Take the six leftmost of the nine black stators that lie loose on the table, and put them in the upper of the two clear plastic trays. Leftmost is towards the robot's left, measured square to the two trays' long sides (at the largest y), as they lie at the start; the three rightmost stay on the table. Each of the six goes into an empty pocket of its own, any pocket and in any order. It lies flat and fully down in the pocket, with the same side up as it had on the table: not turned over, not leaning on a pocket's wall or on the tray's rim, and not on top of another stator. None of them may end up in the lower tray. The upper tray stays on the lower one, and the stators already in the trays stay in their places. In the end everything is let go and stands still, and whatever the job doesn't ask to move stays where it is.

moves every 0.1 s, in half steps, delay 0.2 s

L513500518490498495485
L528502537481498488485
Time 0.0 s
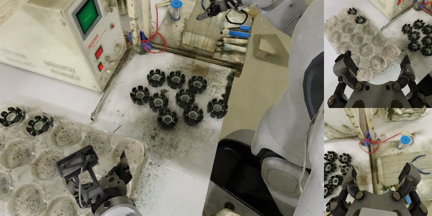C561 R536642442428558538546499589121e642637381 L457636284454557569584502554121e560622235

L553500573473498484491e487470456
L568502594467496481500e468462452
L586502611463498478500
L589500616465494475500
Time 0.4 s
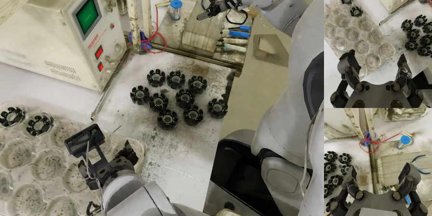C561 R536642442428558538546499589121e642637381 L463636293458571557581501559107e556619232

L585506621470494479500e354444493
L580516620474494481500e318398492
L574552600477494486500
L569574591485492491500e403478561
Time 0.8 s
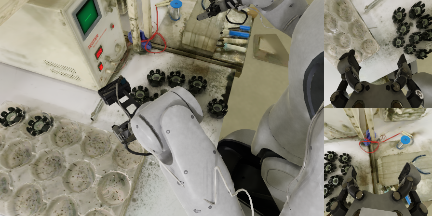C561 R536642442428558538546499589121e642637381 L478638313468587538576499565107e539613230

L563598581494492494500e458518562
L551610570499490498500
L551622558500490496500
L547624556500490496500
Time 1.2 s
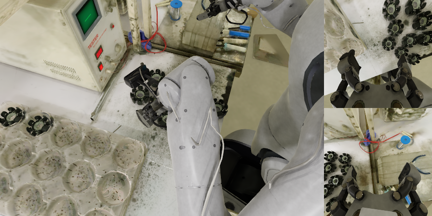C561 R536642442428558538546499589121e642637381 L493654333471592527570501572107e520608239

L538614538498492497500
L531602528498494497500
L516574511
L510552501
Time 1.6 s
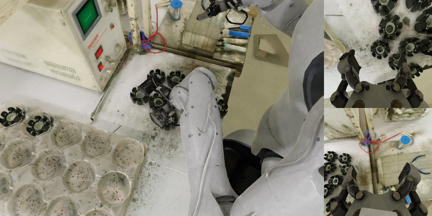C561 R536642442428558538546499589121e642637381 L500677343471592525565500576107e526619248

L503524498
L504510500e515508502
Le513508501
hold
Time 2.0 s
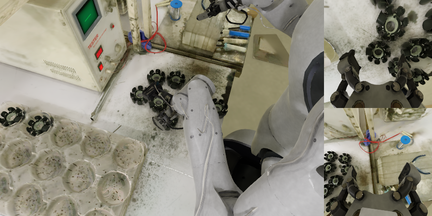C561 R536642442428558538546499589121e642637381 L501685344471593524564500577107e529622251

hold
hold
L498514497
L497528495
L500536496
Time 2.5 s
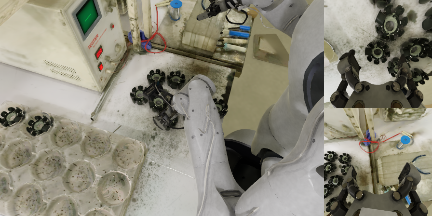C561 R536642442428558538546499589121e642637381 L502686344471593524564500577107e531622251

L501534497
L502524499e525512503
L502514499e524512504
L503506501502498499463
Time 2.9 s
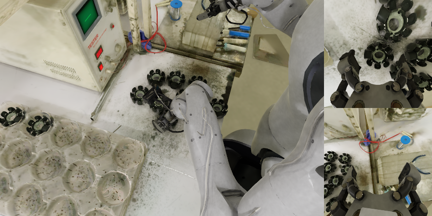C561 R536642442428558538546499589121e642637381 L501692343471593524564500577107e533624251

L500502500500500500463
L500496500500500500475
L500492500500500500486
L500470500500500500486
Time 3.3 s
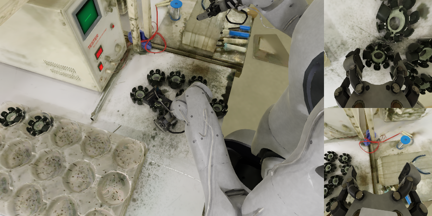C561 R536642442428558538546499589121e642637381 L501693343471593524564500577085e536625252

L499448503501500502486
L483420496502496503490e487492491
L474404485502490503490e482486486
L444412455504480502490
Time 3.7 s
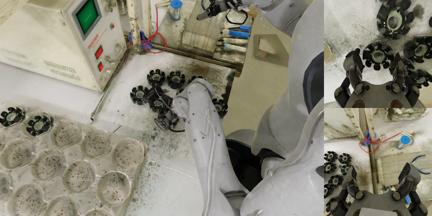C561 R536642442428558538546499589121e642637381 L502687342472593523564500577085e534624250

L423428430504478502490
L408456409500472504490
L407474405499470503490
L408488402501470502490
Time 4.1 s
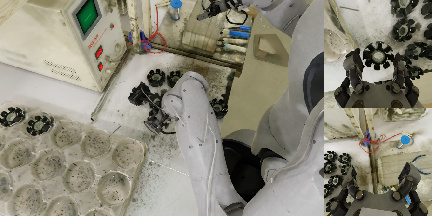C561 R536642442428558538546499589121e642637381 L493673334469593521555499584085e531620245

L404494400501472502490
L421502412498478501490
L432504425498484501490
L457512454500492500490
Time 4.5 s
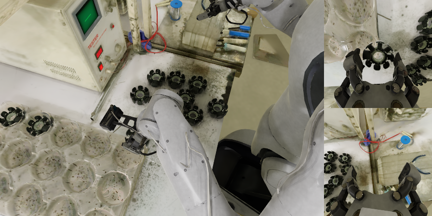C561 R536642442428558538546499589121e642637381 L473670313465593514535499594085e532614235

L472516470
L491512489
L495504496
hold
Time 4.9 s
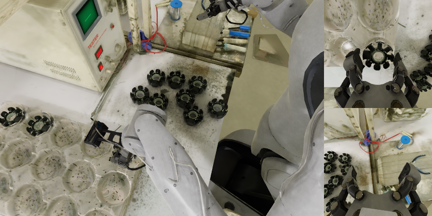C561 R536642442428558538546499589121e642637381 L465673304464593511530500595085e533613233

hold
L498496501
L498496501
hold
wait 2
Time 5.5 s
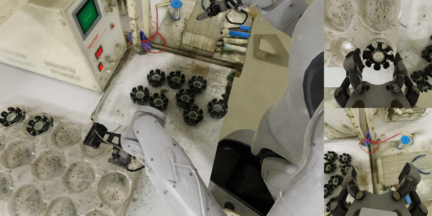C561 R536642442428558538546499589121e642637381 L465673304464593511530500595085e533613233

hold
L501514502
L500528500
L503544498
L505548497
L505544497
L503538498
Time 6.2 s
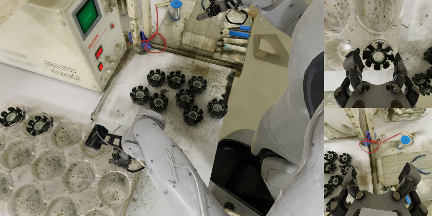C561 R536642442428558538546499589121e642637381 L464678304463592512530499595085e535615234

L501526497
L503518498
L502508499500500500514
L502502499500500500506
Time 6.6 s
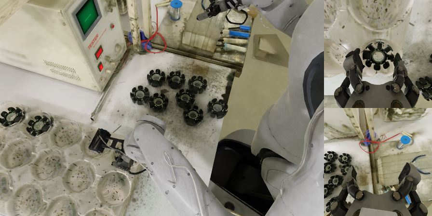C561 R536642442428558538546499589121e642637381 L465684304464593512530499595085e536617235

L502480499
L502458499
L508442505498504501500
L514438510498508501500
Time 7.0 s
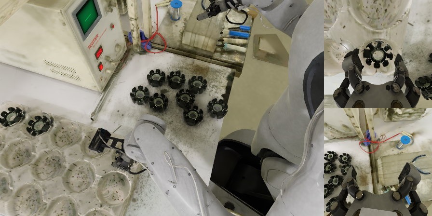C561 R536642442428558538546499589121e642637381 L465683304464592512530499595090e536616235

L545452533500516500507
L572470554500524500507
L600494569499534498500
L611504575499540498500e491496501
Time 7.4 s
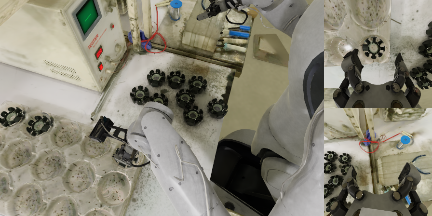C561 R536642442428558538546499589121e642637381 L469672307464592514535500594093e534613232

L615510579499546498500e488498507
L612512576500548500500
L612520576500546500500
L613526578499546498500
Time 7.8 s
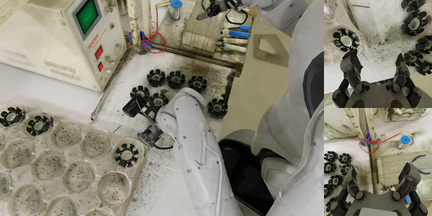C561 R536642442428558538546499589121e642637381 L489671322469592523559500581097e533613233

L612532576499544498500
L605536573499538498500
L590542561499528498500
L573544549499520498500e502522541
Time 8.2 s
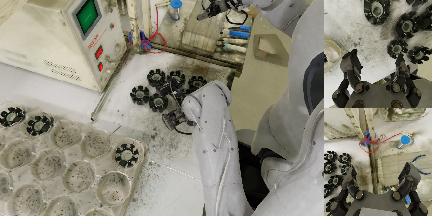C561 R536642442428558538546499589121e642637381 L511675337478592532582500557097e533618240

L546542528499512498500e499512524
L522536512498506501500
L507522503
L504510500
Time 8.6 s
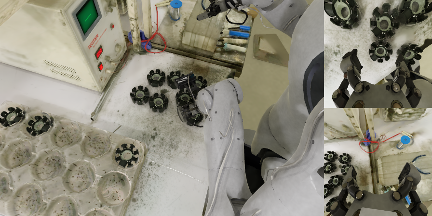C561 R536642442428558538546499589121e642637381 L526684348484592535590499544097e534622247

L502504499
L501504497
L501504497
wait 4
L503514501
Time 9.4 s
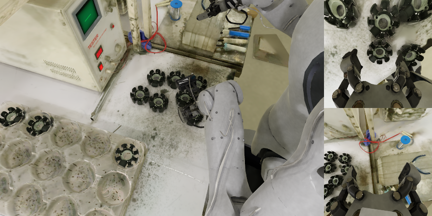C561 R536642442428558538546499589121e642637381 L527686348484593534590500543097e534623248

L507528503
L508536502
L509536499
L506526499
L506516499
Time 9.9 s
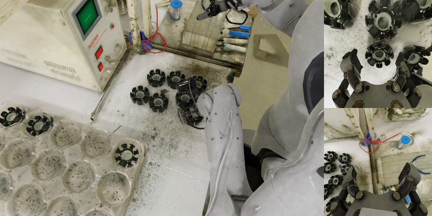C561 R536642442428558538546499589121e642637381 L527690349483592535590500543097e535624249

L504506500501500497473
L506502499501500497473
L502496499500500500483
L502494499500500500485
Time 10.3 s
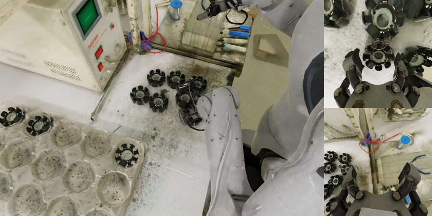C561 R536642442428558538546499589121e642637381 L527693349484592535590500543088e536624249

L502470499500500500485
L501446502502498499485
L481430500503494501490
L464426495503490501490
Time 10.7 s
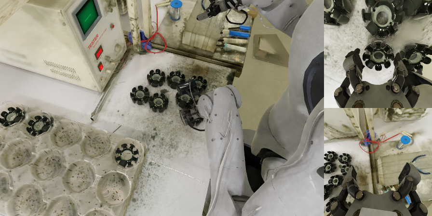C561 R536642442428558538546499589121e642637381 L528690348485593533590500543086e535623248

L423434480503482501490
L392444466504476502490
L370456454502470503490
L370462454501466502490
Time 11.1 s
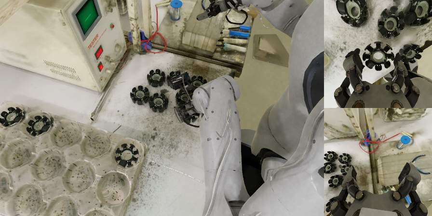C561 R536642442428558538546499589121e642637381 L519678344482593532586499550086e531620246

L369470452501462502490
L366474452501462502490e469472489
L365482450501460502490e468474494
L362486449500460504490
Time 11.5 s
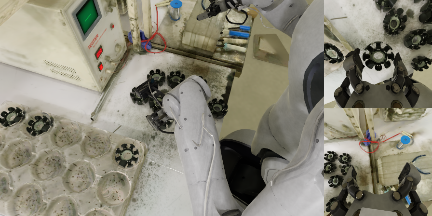C561 R536642442428558538546499589121e642637381 L494672335475593527572499569086e527615241

L368492451499462503490
L368492451501462502490
L369492452503466501490
L370492454503470501490
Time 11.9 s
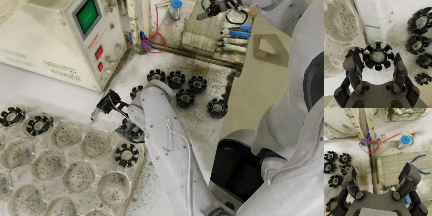C561 R536642442428558538546499589121e642637381 L470671325468593520554500584086e522612241

L386496461501476502490e464484525
L402500467501482502490e467484526
L437508478500490500490
L465514489502494499490
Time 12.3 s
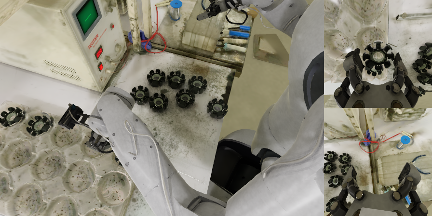C561 R536642442428558538546499589121e642637381 L443671315464593513534500594086e516610247

L487510501
L494500501
L498494504
L498496504
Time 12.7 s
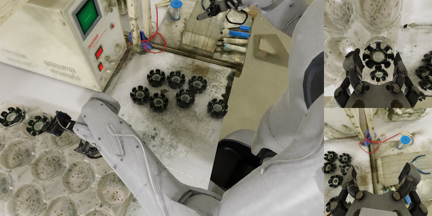C561 R536642442428558538546499589121e642637381 L437674313465593511530500595086e514610249

L499496503
L499496503
L499496503
hold
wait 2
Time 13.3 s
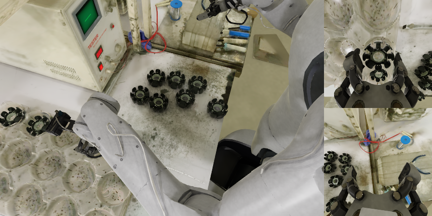C561 R536642442428558538546499589121e642637381 L437673313464593512530500595086e514610250

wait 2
L500514500
L499528498
L502544496
L503550498
L504546500
L503540498
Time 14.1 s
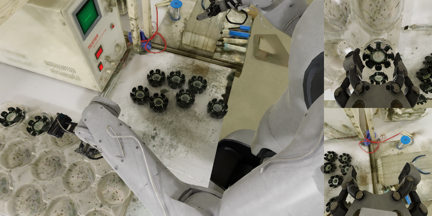C561 R536642442428558538546499589121e642637381 L436678313464592512530499595086e515611251

L502526496
L503520498
L502508499498502501514
L503502498498502501506
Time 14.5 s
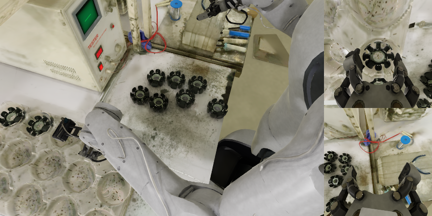C561 R536642442428558538546499589121e642637381 L436684313464593512530499595086e516613252

L502478499
L502460499
L505442504
L511436510
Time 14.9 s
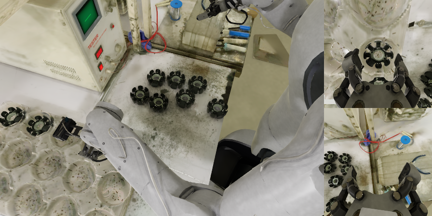C561 R536642442428558538546499589121e642637381 L437682313464592512531500595090e516613252

L539450539501504502512
L564470561499506503512
L593494581501510502507
L603506589501512502500
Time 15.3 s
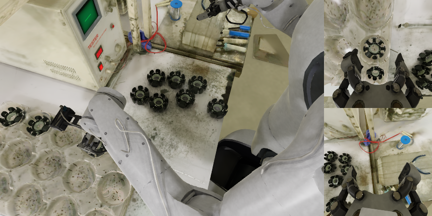C561 R536642442428558538546499589121e642637381 L441671318463592512530500595098e515611250

L608514590500514500500
L607518591501514502500
L604524591501512502500
L606530590501512502500
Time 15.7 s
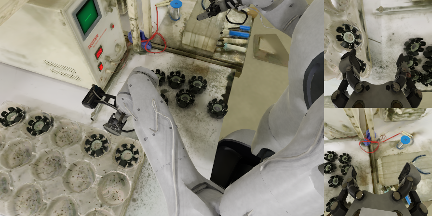C561 R536642442428558538546499589121e642637381 L458671333462591515536500593102e517614253

L602534587501512502500
L599536587501512502500e551544562
L582542571498510501500e562544561
L576550557499506498500
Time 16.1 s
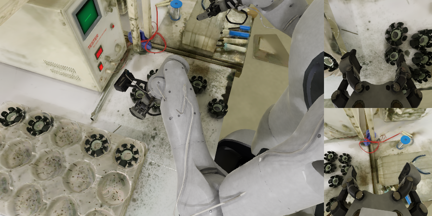C561 R536642442428558538546499589121e642637381 L480676353460590520543499590102e522621263

L544546529
L527540514
L510524501e532514510
L509512499e528512506
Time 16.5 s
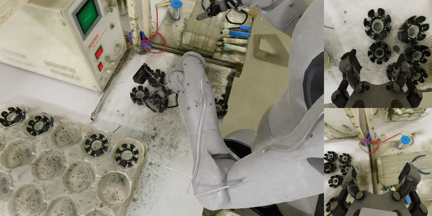C561 R536642442428558538546499589121e642637381 L491683363460589522546499589102e531627272

L505508497
L502506496
L502506496
L503504498
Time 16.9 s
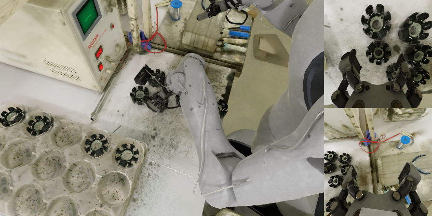C561 R536642442428558538546499589121e642637381 L492685363460589521546499589102e535629273

L502504499
hold
hold
hold
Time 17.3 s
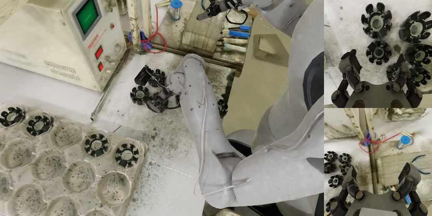C561 R536642442428558538546499589121e642637381 L492686363461589521546500589102e535629273

hold
L501514502
L499528503
L502536499
L501534497e542514514
L501524497e543514513
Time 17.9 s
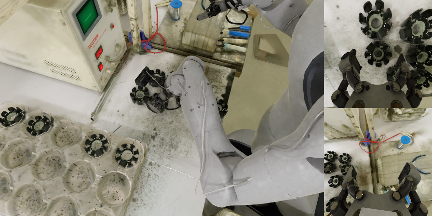C561 R536642442428558538546499589121e642637381 L492689364460589521547500588102e537629274

L505518497
L498506497500498500468
L499500498500500500468
L497496499500500500479e519504507
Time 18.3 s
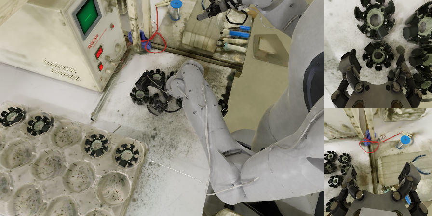C561 R536642442428558538546499589121e642637381 L492693363461589521547500588096e542631276

L499494498500500500486e521506508
L501470502502498499486
L498448501502498499486
L485428491
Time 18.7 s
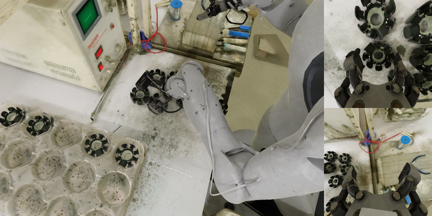C561 R536642442428558538546499589121e642637381 L492693363461590521547501588085e545632276

L481422477e495498484
L465428440502496503490e502500458
L456440407503492501490
L446454383501490502490
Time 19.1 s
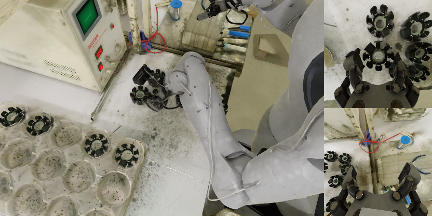C561 R536642442428558538546499589121e642637381 L491680359462590520547500588085e543631272

L445460381501492502490
L444474377499490503490
L442482374499490503490
L445490374501490502490
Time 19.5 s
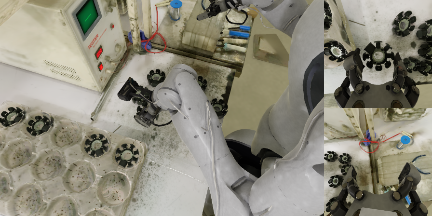C561 R536642442428558538546499589121e642637381 L483672340461590519543499590085e542629259

L444492372499490503490
L445496371498490501490e509460421
L444494370499490503490e507456425
L442494369499490503490
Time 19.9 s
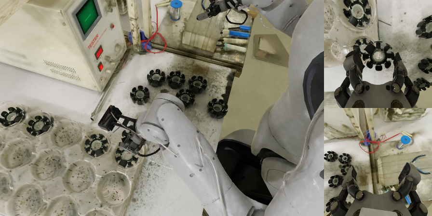C561 R536642442428558538546499589121e642637381 L471671312460590517537499593085e546624242

L445498371498490501490
L453502388498492501490
L459504405
L473510439e501482478
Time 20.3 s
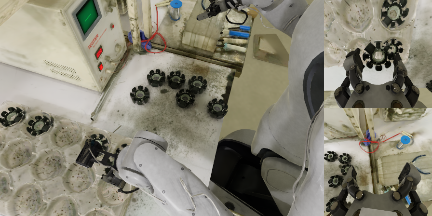C561 R536642442428558538546499589121e642637381 L462670291459590515533499594085e548617231

L483514461e498486485
L492510484
L496502493
L496496500
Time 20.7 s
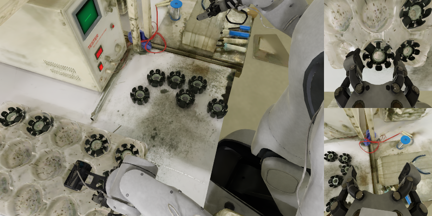C561 R536642442428558538546499589121e642637381 L456673277458590514531499595085e549614227

L496494500
L496494500
L496494500
L498496501
L498496501
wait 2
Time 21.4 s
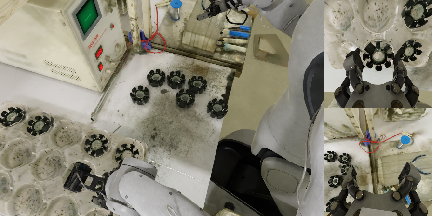C561 R536642442428558538546499589121e642637381 L456673277458590514531500595085e549614227

hold
L502514499
L503528498
L507546496
L508552497
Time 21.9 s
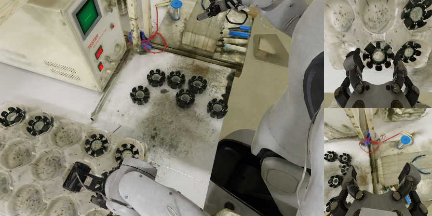C561 R536642442428558538546499589121e642637381 L455674277457589514531499595085e549614227

L504546500
L503536501
L501524502
L503518501
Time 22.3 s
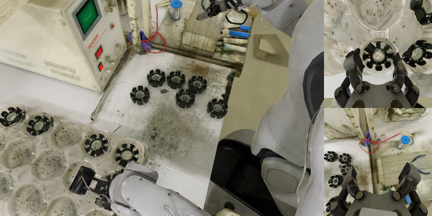C561 R536642442428558538546499589121e642637381 L456682276458590514531499595085e550615228

L501508502500500500514
L501500502500500500507
L501476502
L502456499
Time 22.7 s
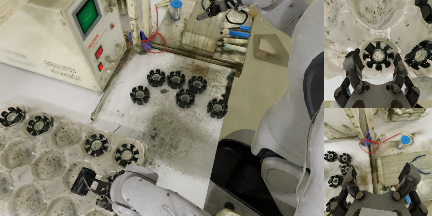C561 R536642442428558538546499589121e642637381 L456685276458589514531499595089e550616229

L502440511
L506438525499502498500
L513456570499510498511
L516474608500512500511
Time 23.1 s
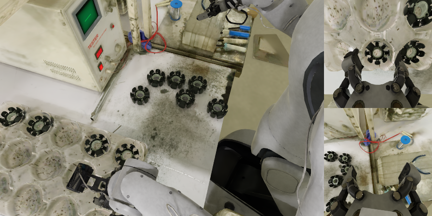C561 R536642442428558538546499589121e642637381 L456675278458590514531500595091e549615228

L527494637501518497507
L526500644500520496500
L527504648500522496500
L524504648499522498500
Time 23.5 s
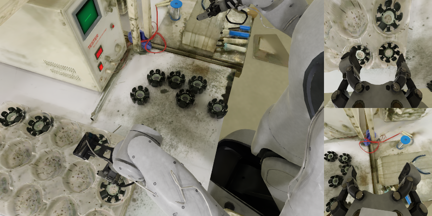C561 R536642442428558538546499589121e642637381 L460670298460590517539500592101e541617234

L525506645498522497500e437512577
L528508646500522496500e439506583
L525514642498522497500
L526522644498522497500
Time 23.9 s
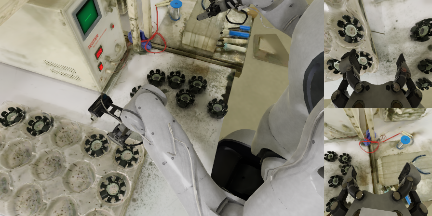C561 R536642442428558538546499589121e642637381 L465671327465591522552500585101e530621249

L528530643498520497500
L525536638497518499500
L524542617497514499500
L520546596498510497500
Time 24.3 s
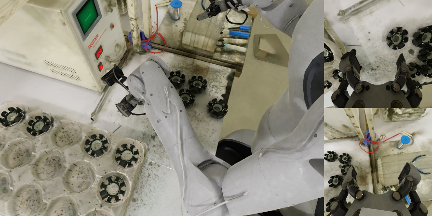C561 R536642442428558538546499589121e642637381 L469676355470592525563499577101e524622269

L513544555498506497500
L509538530
L505524508
L505510504e494496501
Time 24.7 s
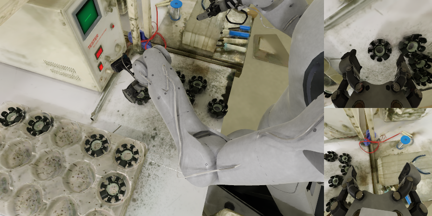C561 R536642442428558538546499589121e642637381 L472684372472592527568499574101e523622284

hold
hold
L502504499
L502504499
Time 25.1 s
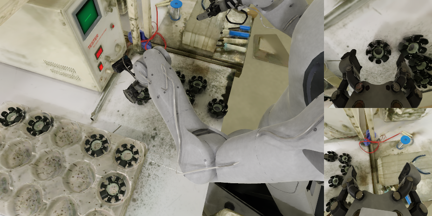C561 R536642442428558538546499589121e642637381 L472685373473592527568499573101e523622285

hold
hold
hold
L501514502
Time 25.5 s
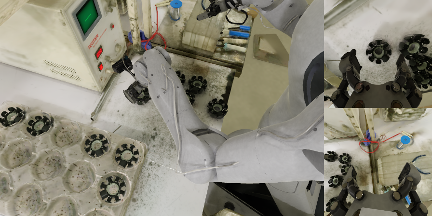C561 R536642442428558538546499589121e642637381 L472686372473593526568499573101e523622285

L499526503
L501534502
L503536501
L504526500
L503516498
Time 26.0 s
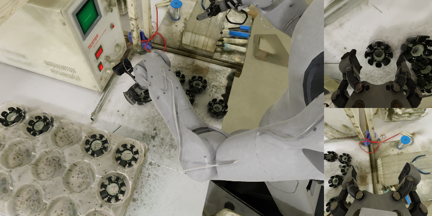C561 R536642442428558538546499589121e642637381 L472690373472592526568500574101e524622286

L503508498500502500469
L503504498500502500469
L503498498500500500479
L502494499500500500487
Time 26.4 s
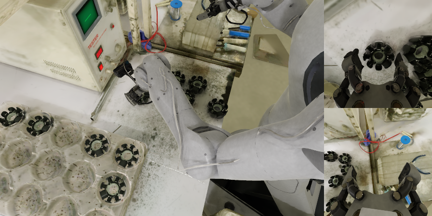C561 R536642442428558538546499589121e642637381 L472693373472592526568500573088e524622287

L500472500500500500487
L498448501500500500487
L488428489501498502490
L479422473502496503490
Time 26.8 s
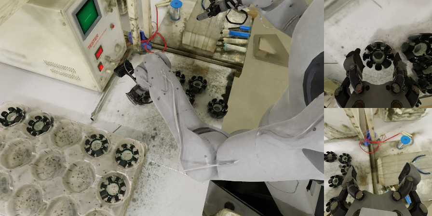C561 R536642442428558538546499589121e642637381 L473690372474593525568499573084e524622286

L456432433502490503490
L444444403501488502490
L436458382501484502490
L436462382501482502490
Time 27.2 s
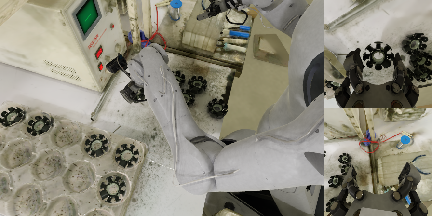C561 R536642442428558538546499589121e642637381 L470678366472593525566500575084e520621280

L437476377500480500490
L435482378501478502490
L436490375501478502490e495472421
L436494375501480502490e494468423
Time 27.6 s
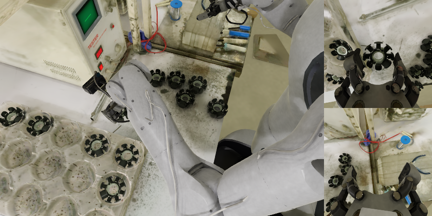C561 R536642442428558538546499589121e642637381 L455671339469593521554500584084e518618262

L433496370498480501490
L435498373498480501490
L435498373498482501490
L438496374498482501490
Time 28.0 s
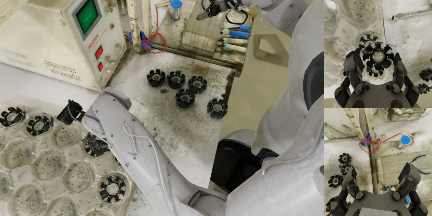C561 R536642442428558538546499589121e642637381 L443670315466593517542499591084e518613248

L444500389500486500490
L452504405500490500490
L468512437500494500490
L481516462
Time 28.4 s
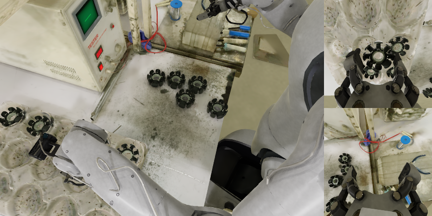C561 R536642442428558538546499589121e642637381 L431671292465593513533500594084e518609241

L493510485
L497502495
hold
L497498499
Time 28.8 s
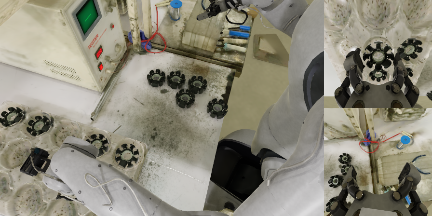C561 R536642442428558538546499589121e642637381 L428673286465593512531500595084e518608240

L497496499
L497496499
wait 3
L500512500
L500528500
L502544499
L504550500
L503542501
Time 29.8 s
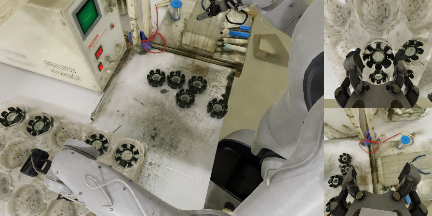C561 R536642442428558538546499589121e642637381 L427676286464592512531499595084e519609241

L503536501
L500524500
L500516500
L498504501498500501514
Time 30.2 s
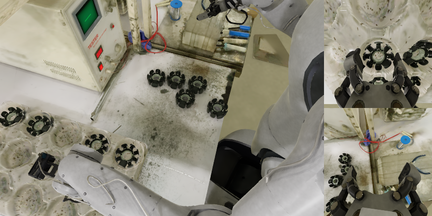C561 R536642442428558538546499589121e642637381 L428683285464593512531499595084e519611243

L501498502498500501507
L501478502
L502460499
L508444502
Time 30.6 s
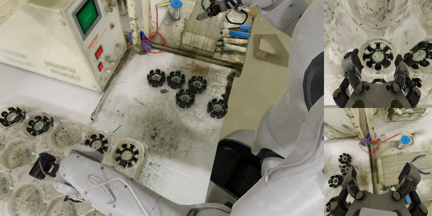C561 R536642442428558538546499589121e642637381 L428684286464592512531500595092e519611243

L517440508500504500500
L551456529500510500511
L581472543500514500511
L611494560500522500508
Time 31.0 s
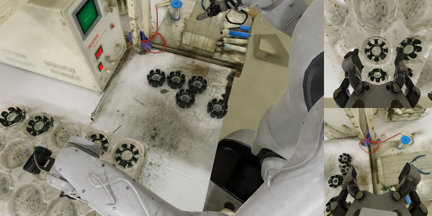C561 R536642442428558538546499589121e642637381 L430673287464592513533500595092e520608239

L616504562500524500500
L622510563500526500500
L622510563500528500500
L626510565500532500500
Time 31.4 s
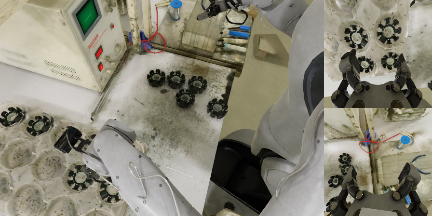C561 R536642442428558538546499589121e642637381 L450670299465592519546500589102e527609232

L624508566500532500500
L624508566500534500500
L624508566500534500500
L624510566502534499500
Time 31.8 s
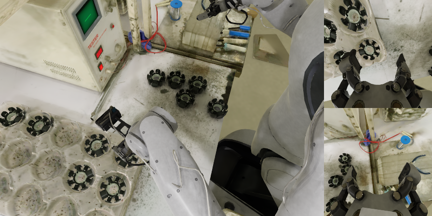C561 R536642442428558538546499589121e642637381 L474670313468591526564500577102e533609229

L625512568501534497500
L624516566501534497500
L623516569502534499500
L622518567502534499500
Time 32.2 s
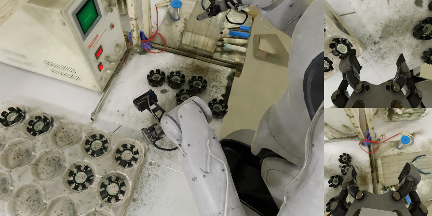C561 R536642442428558538546499589121e642637381 L497672326475591533580500560102e536612230

L623520569502532499500
L622520567502530499500
L625520568503528498500
L621522566502526499500
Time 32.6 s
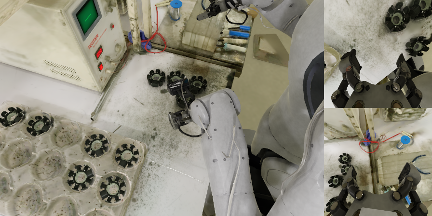C561 R536642442428558538546499589121e642637381 L518675337481590539590501543102e538617235

L620524564501524497500
L601530555501518497500
L581536543500514500500
L551536525498508501500
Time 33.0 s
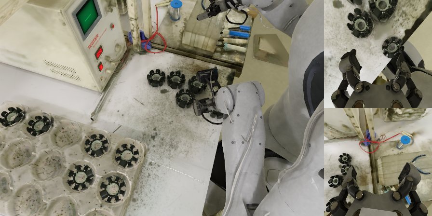C561 R536642442428558538546499589121e642637381 L543679352490590543597500524102e543625246

L529532512
L509520504
L506508501
L504502500
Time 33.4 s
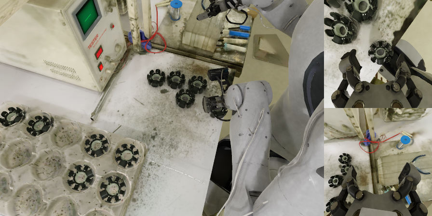C561 R536642442428558538546499589121e642637381 L552685357491590544598500520102e546628252

L504502500
L503502498
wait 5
L506516501
L508528502
L509534499
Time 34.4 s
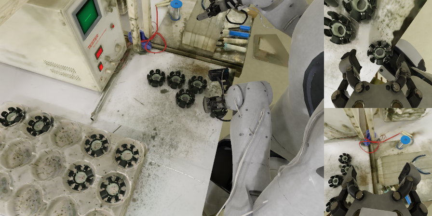C561 R536642442428558538546499589121e642637381 L553686357491590544598500519102e547628252

L504534500
L503524498
L504514500
L504506500501502497468
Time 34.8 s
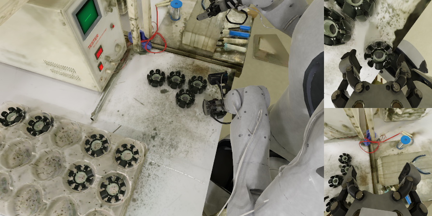C561 R536642442428558538546499589121e642637381 L553692357491590543598500520102e548629252

L504502500501502497468
L499496498500500500479
L499494498500500500485
L500470500500500500485
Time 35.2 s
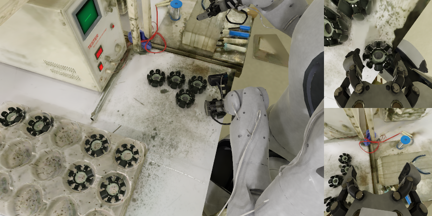C561 R536642442428558538546499589121e642637381 L554693357492590544598499519086e548629252

L499448503502500499485
L483432506503496501490
L464430499504492502490
L424442491504488502490
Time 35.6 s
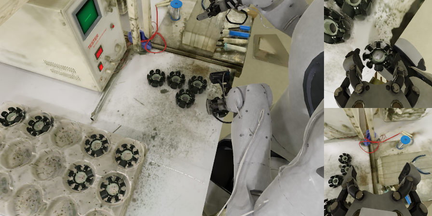C561 R536642442428558538546499589121e642637381 L555689356493590542598499519086e547629252

L391458481503484501490
L364470475502478503490e473482472
L361474474502476503490e478482476
L363480470501472502490
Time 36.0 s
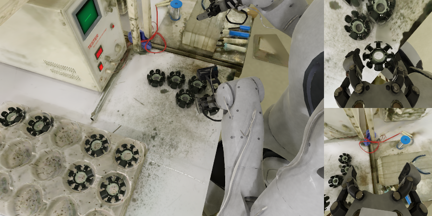C561 R536642442428558538546499589121e642637381 L539678353489590542596499528086e542626249

L363482470501470502490
L359480470502468503490
L359478470502468503490
L362478471501468502490
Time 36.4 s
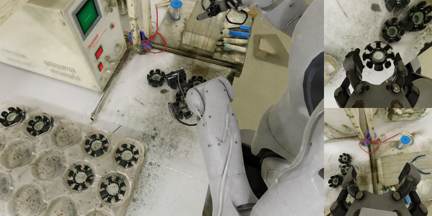C561 R536642442428558538546499589121e642637381 L516676347482590539590499544086e538623245

L360478469501466502490
L359480470502466503490
L360482469501466502490e455486519
L362484471501466502490e451484524
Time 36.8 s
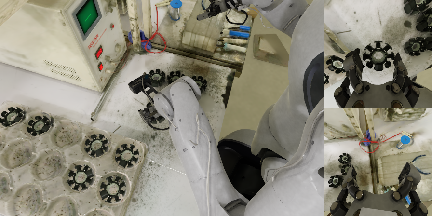C561 R536642442428558538546499589121e642637381 L486673340472590533576499565086e532621247

L359484470500468504490
L362488471502468503490
L362490471503470501490
L362488471503472501490
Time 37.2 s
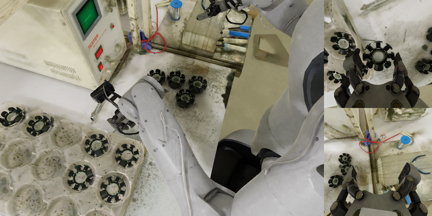C561 R536642442428558538546499589121e642637381 L459671334465590525559500581086e524619252

L360486472502472503490
L365488473501476502490
L367488472501478502490
L384490476503482501490
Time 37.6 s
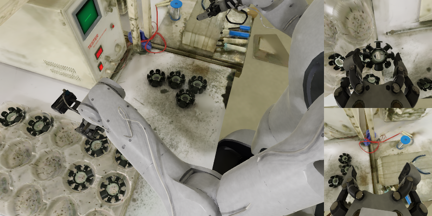C561 R536642442428558538546499589121e642637381 L433671327461590518542500591086e515615262

L402496483503486501490
L435504491501492502490
L462508496
L484506501
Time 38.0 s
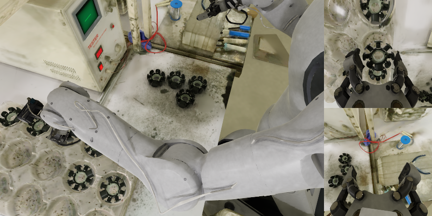C561 R536642442428558538546499589121e642637381 L412672322459590514532500595086e506607274

L492498503
L494494506
L496494505
L495494503
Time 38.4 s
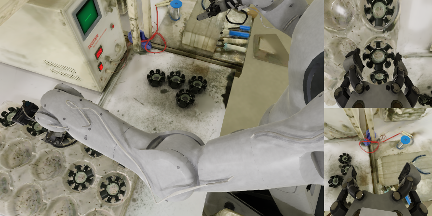C561 R536642442428558538546499589121e642637381 L409674321459590513531500595086e504605277

L496494505
L497494502
hold
hold
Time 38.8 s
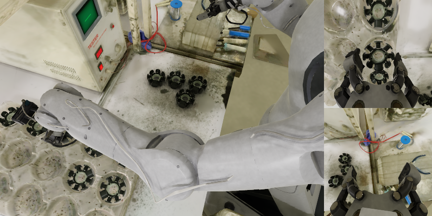C561 R536642442428558538546499589121e642637381 L408673322458590513531500595086e504605277

hold
hold
L500514500
L501528502
L504542502
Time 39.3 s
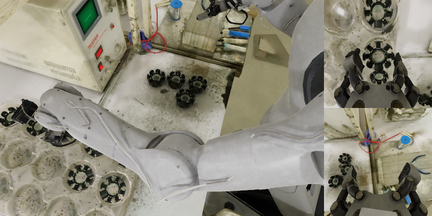C561 R536642442428558538546499589121e642637381 L408673322458590514531500595086e504605277

L502544503
L502540503
L501534502
L501522502
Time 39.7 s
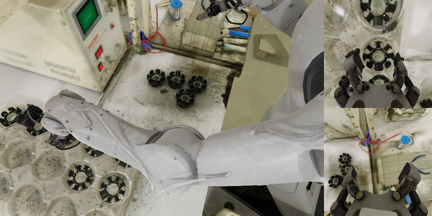C561 R536642442428558538546499589121e642637381 L408681322458590514531500595086e504605280

L501514502
L499502503500500500514
L499496503500500500506
L501472502
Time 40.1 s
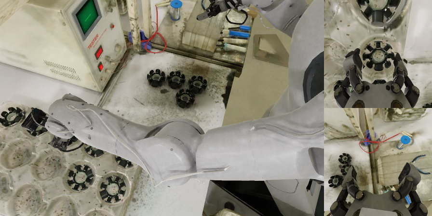C561 R536642442428558538546499589121e642637381 L408685322458590514531500595086e503604283

L501452502
L510442505503504501500
L521442508503508501500
L559458522501520502512
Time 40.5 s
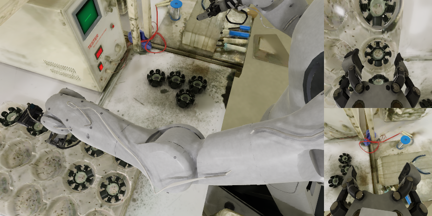C561 R536642442428558538546499589121e642637381 L409678323458590514532500595090e504605279

L594476538501530502512
L621500547501542502507
L630508549501548502500
L637514549501554502500
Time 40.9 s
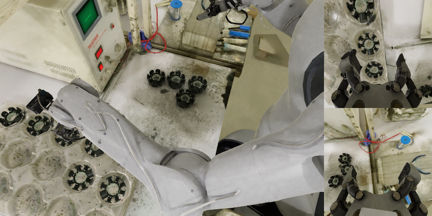C561 R536642442428558538546499589121e642637381 L422669329459589522547499588101e510611268

L636512552501558502500e546526452
L634516548501560502500e541520460
L632516549504560502500
L634520548504562500500
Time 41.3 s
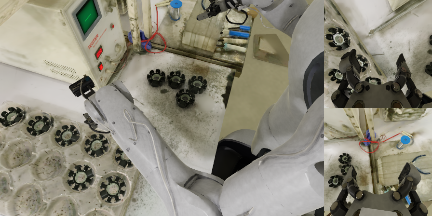C561 R536642442428558538546499589121e642637381 L444670338468587536574500567102e517616258

L634522548504564500500
L631522548503562501500
L631524548503560501500
L632524549503558498500
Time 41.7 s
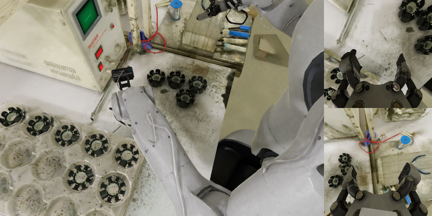C561 R536642442428558538546499589121e642637381 L474673350489585551598500522102e522618252

L632522549503554498500
L627518552504550500500e516522533
L627520552503546498500e518524540
L611526546502534496500
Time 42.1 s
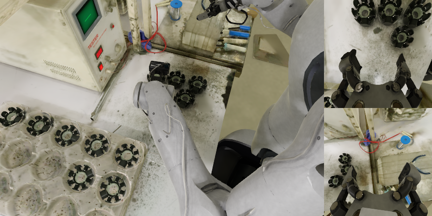C561 R536642442428558538546499589121e642637381 L497677359508584554599500485102e523619253

L592534537501526497500
L555536520500514500500
L531534511
L512522500e494498501
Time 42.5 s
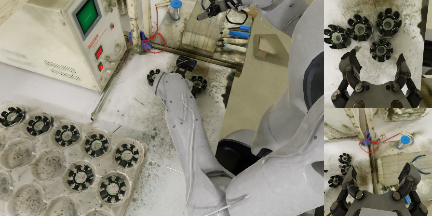C561 R536642442428558538546499589121e642637381 L519681368523583551591500460102e526623261

L509512499e490494499
L499504498
hold
hold
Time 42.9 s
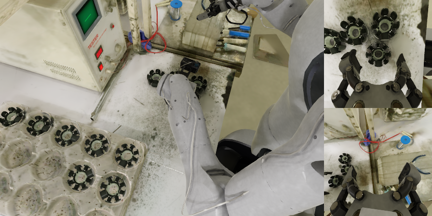C561 R536642442428558538546499589121e642637381 L522685369524583551591500458102e526623262

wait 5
L500514500
L499528498
L502534499
L503534498
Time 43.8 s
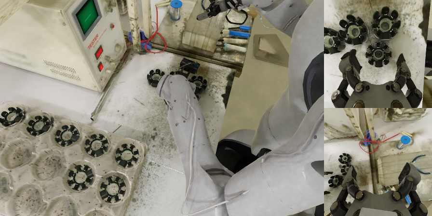C561 R536642442428558538546499589121e642637381 L522687369524583551591500458102e526623262

L504526500e490496504
L504518500e488494503
L500504500500502500468
L500500500500502500468
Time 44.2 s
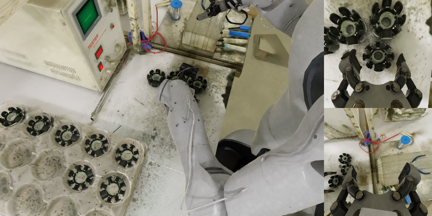C561 R536642442428558538546499589121e642637381 L522693369524583551591500458102e526623263

L500496500500502500479
L500492500500500500484
L500468500502500499484
L502444503502500499484
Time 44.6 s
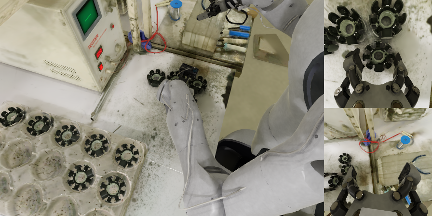C561 R536642442428558538546499589121e642637381 L522693369524583551590500457087e525623263

L485430498503494501490
L468426490503488501490e479480471
L427442463503478501490e482474452
L398454446504470502490
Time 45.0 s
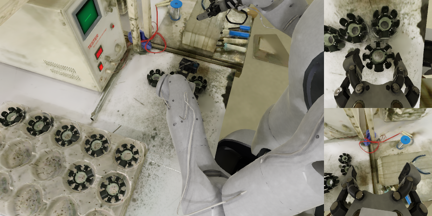C561 R536642442428558538546499589121e642637381 L521684368523583550592498460087e523621260

L379468432501460502490
L382472432500458500490
L381474431501454502490
L381474431501452502490
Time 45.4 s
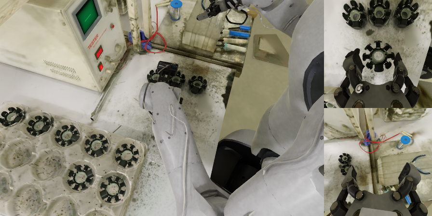C561 R536642442428558538546499589121e642637381 L501676356511583555598499483087e521615249

L383478430501450502490
L380482429501446502490e515494474
L379488427500444500490e517502485
L380492429502444499490
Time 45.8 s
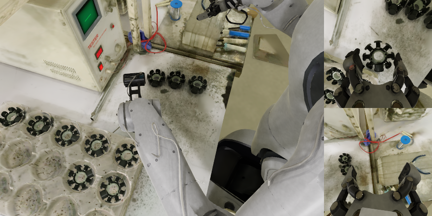C561 R536642442428558538546499589121e642637381 L479672344493583556599499514087e521611241

L380494429503444501490
L379496427501444502490
L380496429501446502490
L378492433501448502490
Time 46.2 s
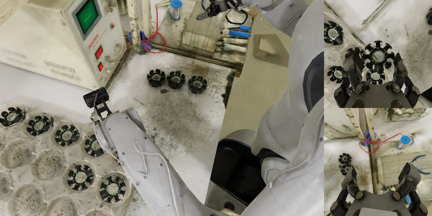C561 R536642442428558538546499589121e642637381 L452671327469583546583500556087e522611239

L377490431501452502490
L377490431503454501490
L375490429501458502490e464498556
L375490432502460503490e457490563
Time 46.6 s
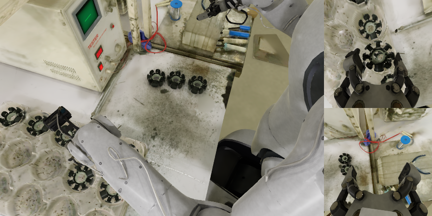C561 R536642442428558538546499589121e642637381 L428671312455583532557500582086e519611245

L394494444504468502490
L408498451501476502490
L440506472500488500490
L465512486
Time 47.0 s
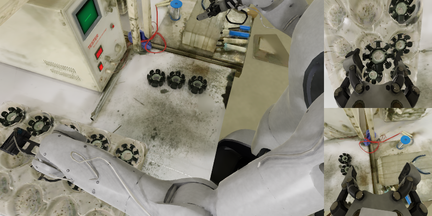C561 R536642442428558538546499589121e642637381 L405671298447583519534500594086e511609255

L486508497
L494502499
L496496505
L498496504
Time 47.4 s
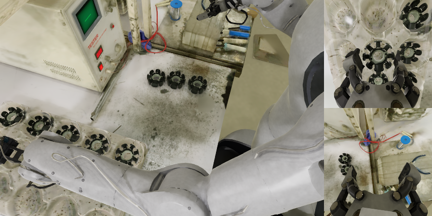C561 R536642442428558538546499589121e642637381 L399673295447583517531500595086e506606260

L498496504
L498496504
L498498504
L498498504
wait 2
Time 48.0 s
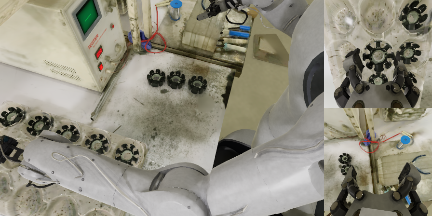C561 R536642442428558538546499589121e642637381 L399673295447583517531500595086e506606261

hold
L502514496
L504528495
L507542496
L505550497
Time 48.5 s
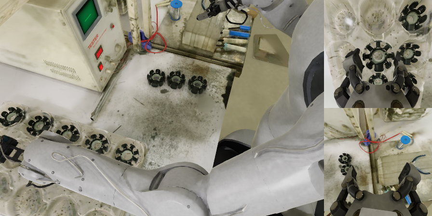C561 R536642442428558538546499589121e642637381 L399674295446582518531500595086e506606261

L503544498
L502534499
L500522500
L501516502
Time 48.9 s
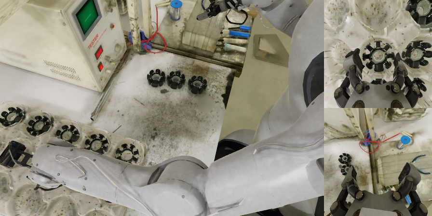C561 R536642442428558538546499589121e642637381 L399682295447583518531500595086e506607264

L501504502500498500514
L501498502500498500507
L500474500
L503456498
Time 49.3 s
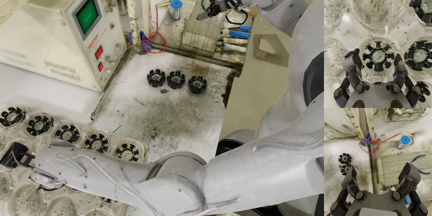C561 R536642442428558538546499589121e642637381 L399685295446583517531500595091e506606265

L508416495503500508500
L516392492504500514500
L537400484506502517528
L557420481506502517528
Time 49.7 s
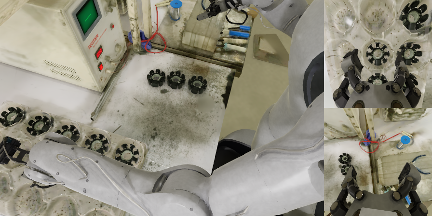C561 R536642442428558538546499589121e642637381 L400672295444581518530500595093e509608258

L556456479501500509518
L540474484e535510466
L521492492e519508488
L507500496
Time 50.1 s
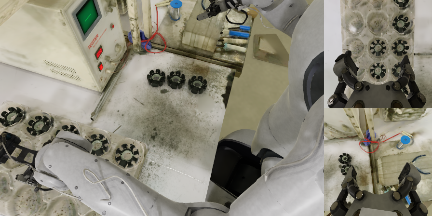C561 R536642442428558538546499589121e642637381 L408656292436574521530500595120e518610243

L504506500
L504506500
L503506498
L503506498
L503504498
hold
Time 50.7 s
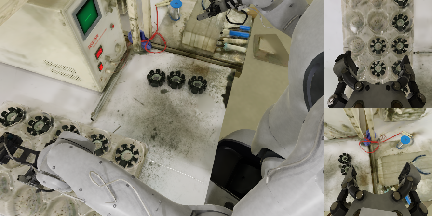C561 R536642442428558538546499589121e642637381 L409655292436574520530500595120e519610242

hold
hold
hold
hold
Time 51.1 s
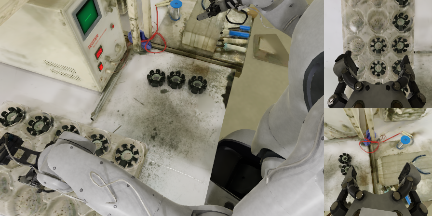C561 R536642442428558538546499589121e642637381 L410656291436574520530500595120e520611242

hold
hold
hold
hold
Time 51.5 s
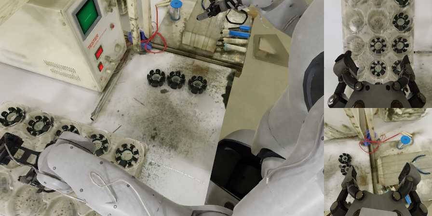C561 R536642442428558538546499589121e642637381 L410656291436574520530500595120e520611242

hold
hold
hold
hold
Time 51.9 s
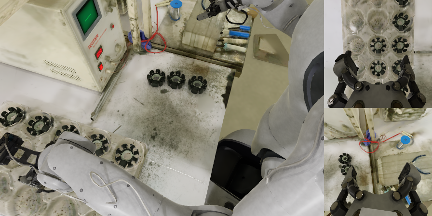C561 R536642442428558538546499589121e642637381 L410656291436574520530500595120e520611242

hold
hold
hold
hold
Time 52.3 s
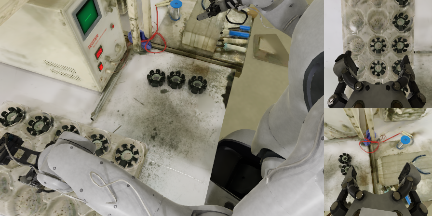C561 R536642442428558538546499589121e642637381 L410656291436574520530500595120e520611242

done
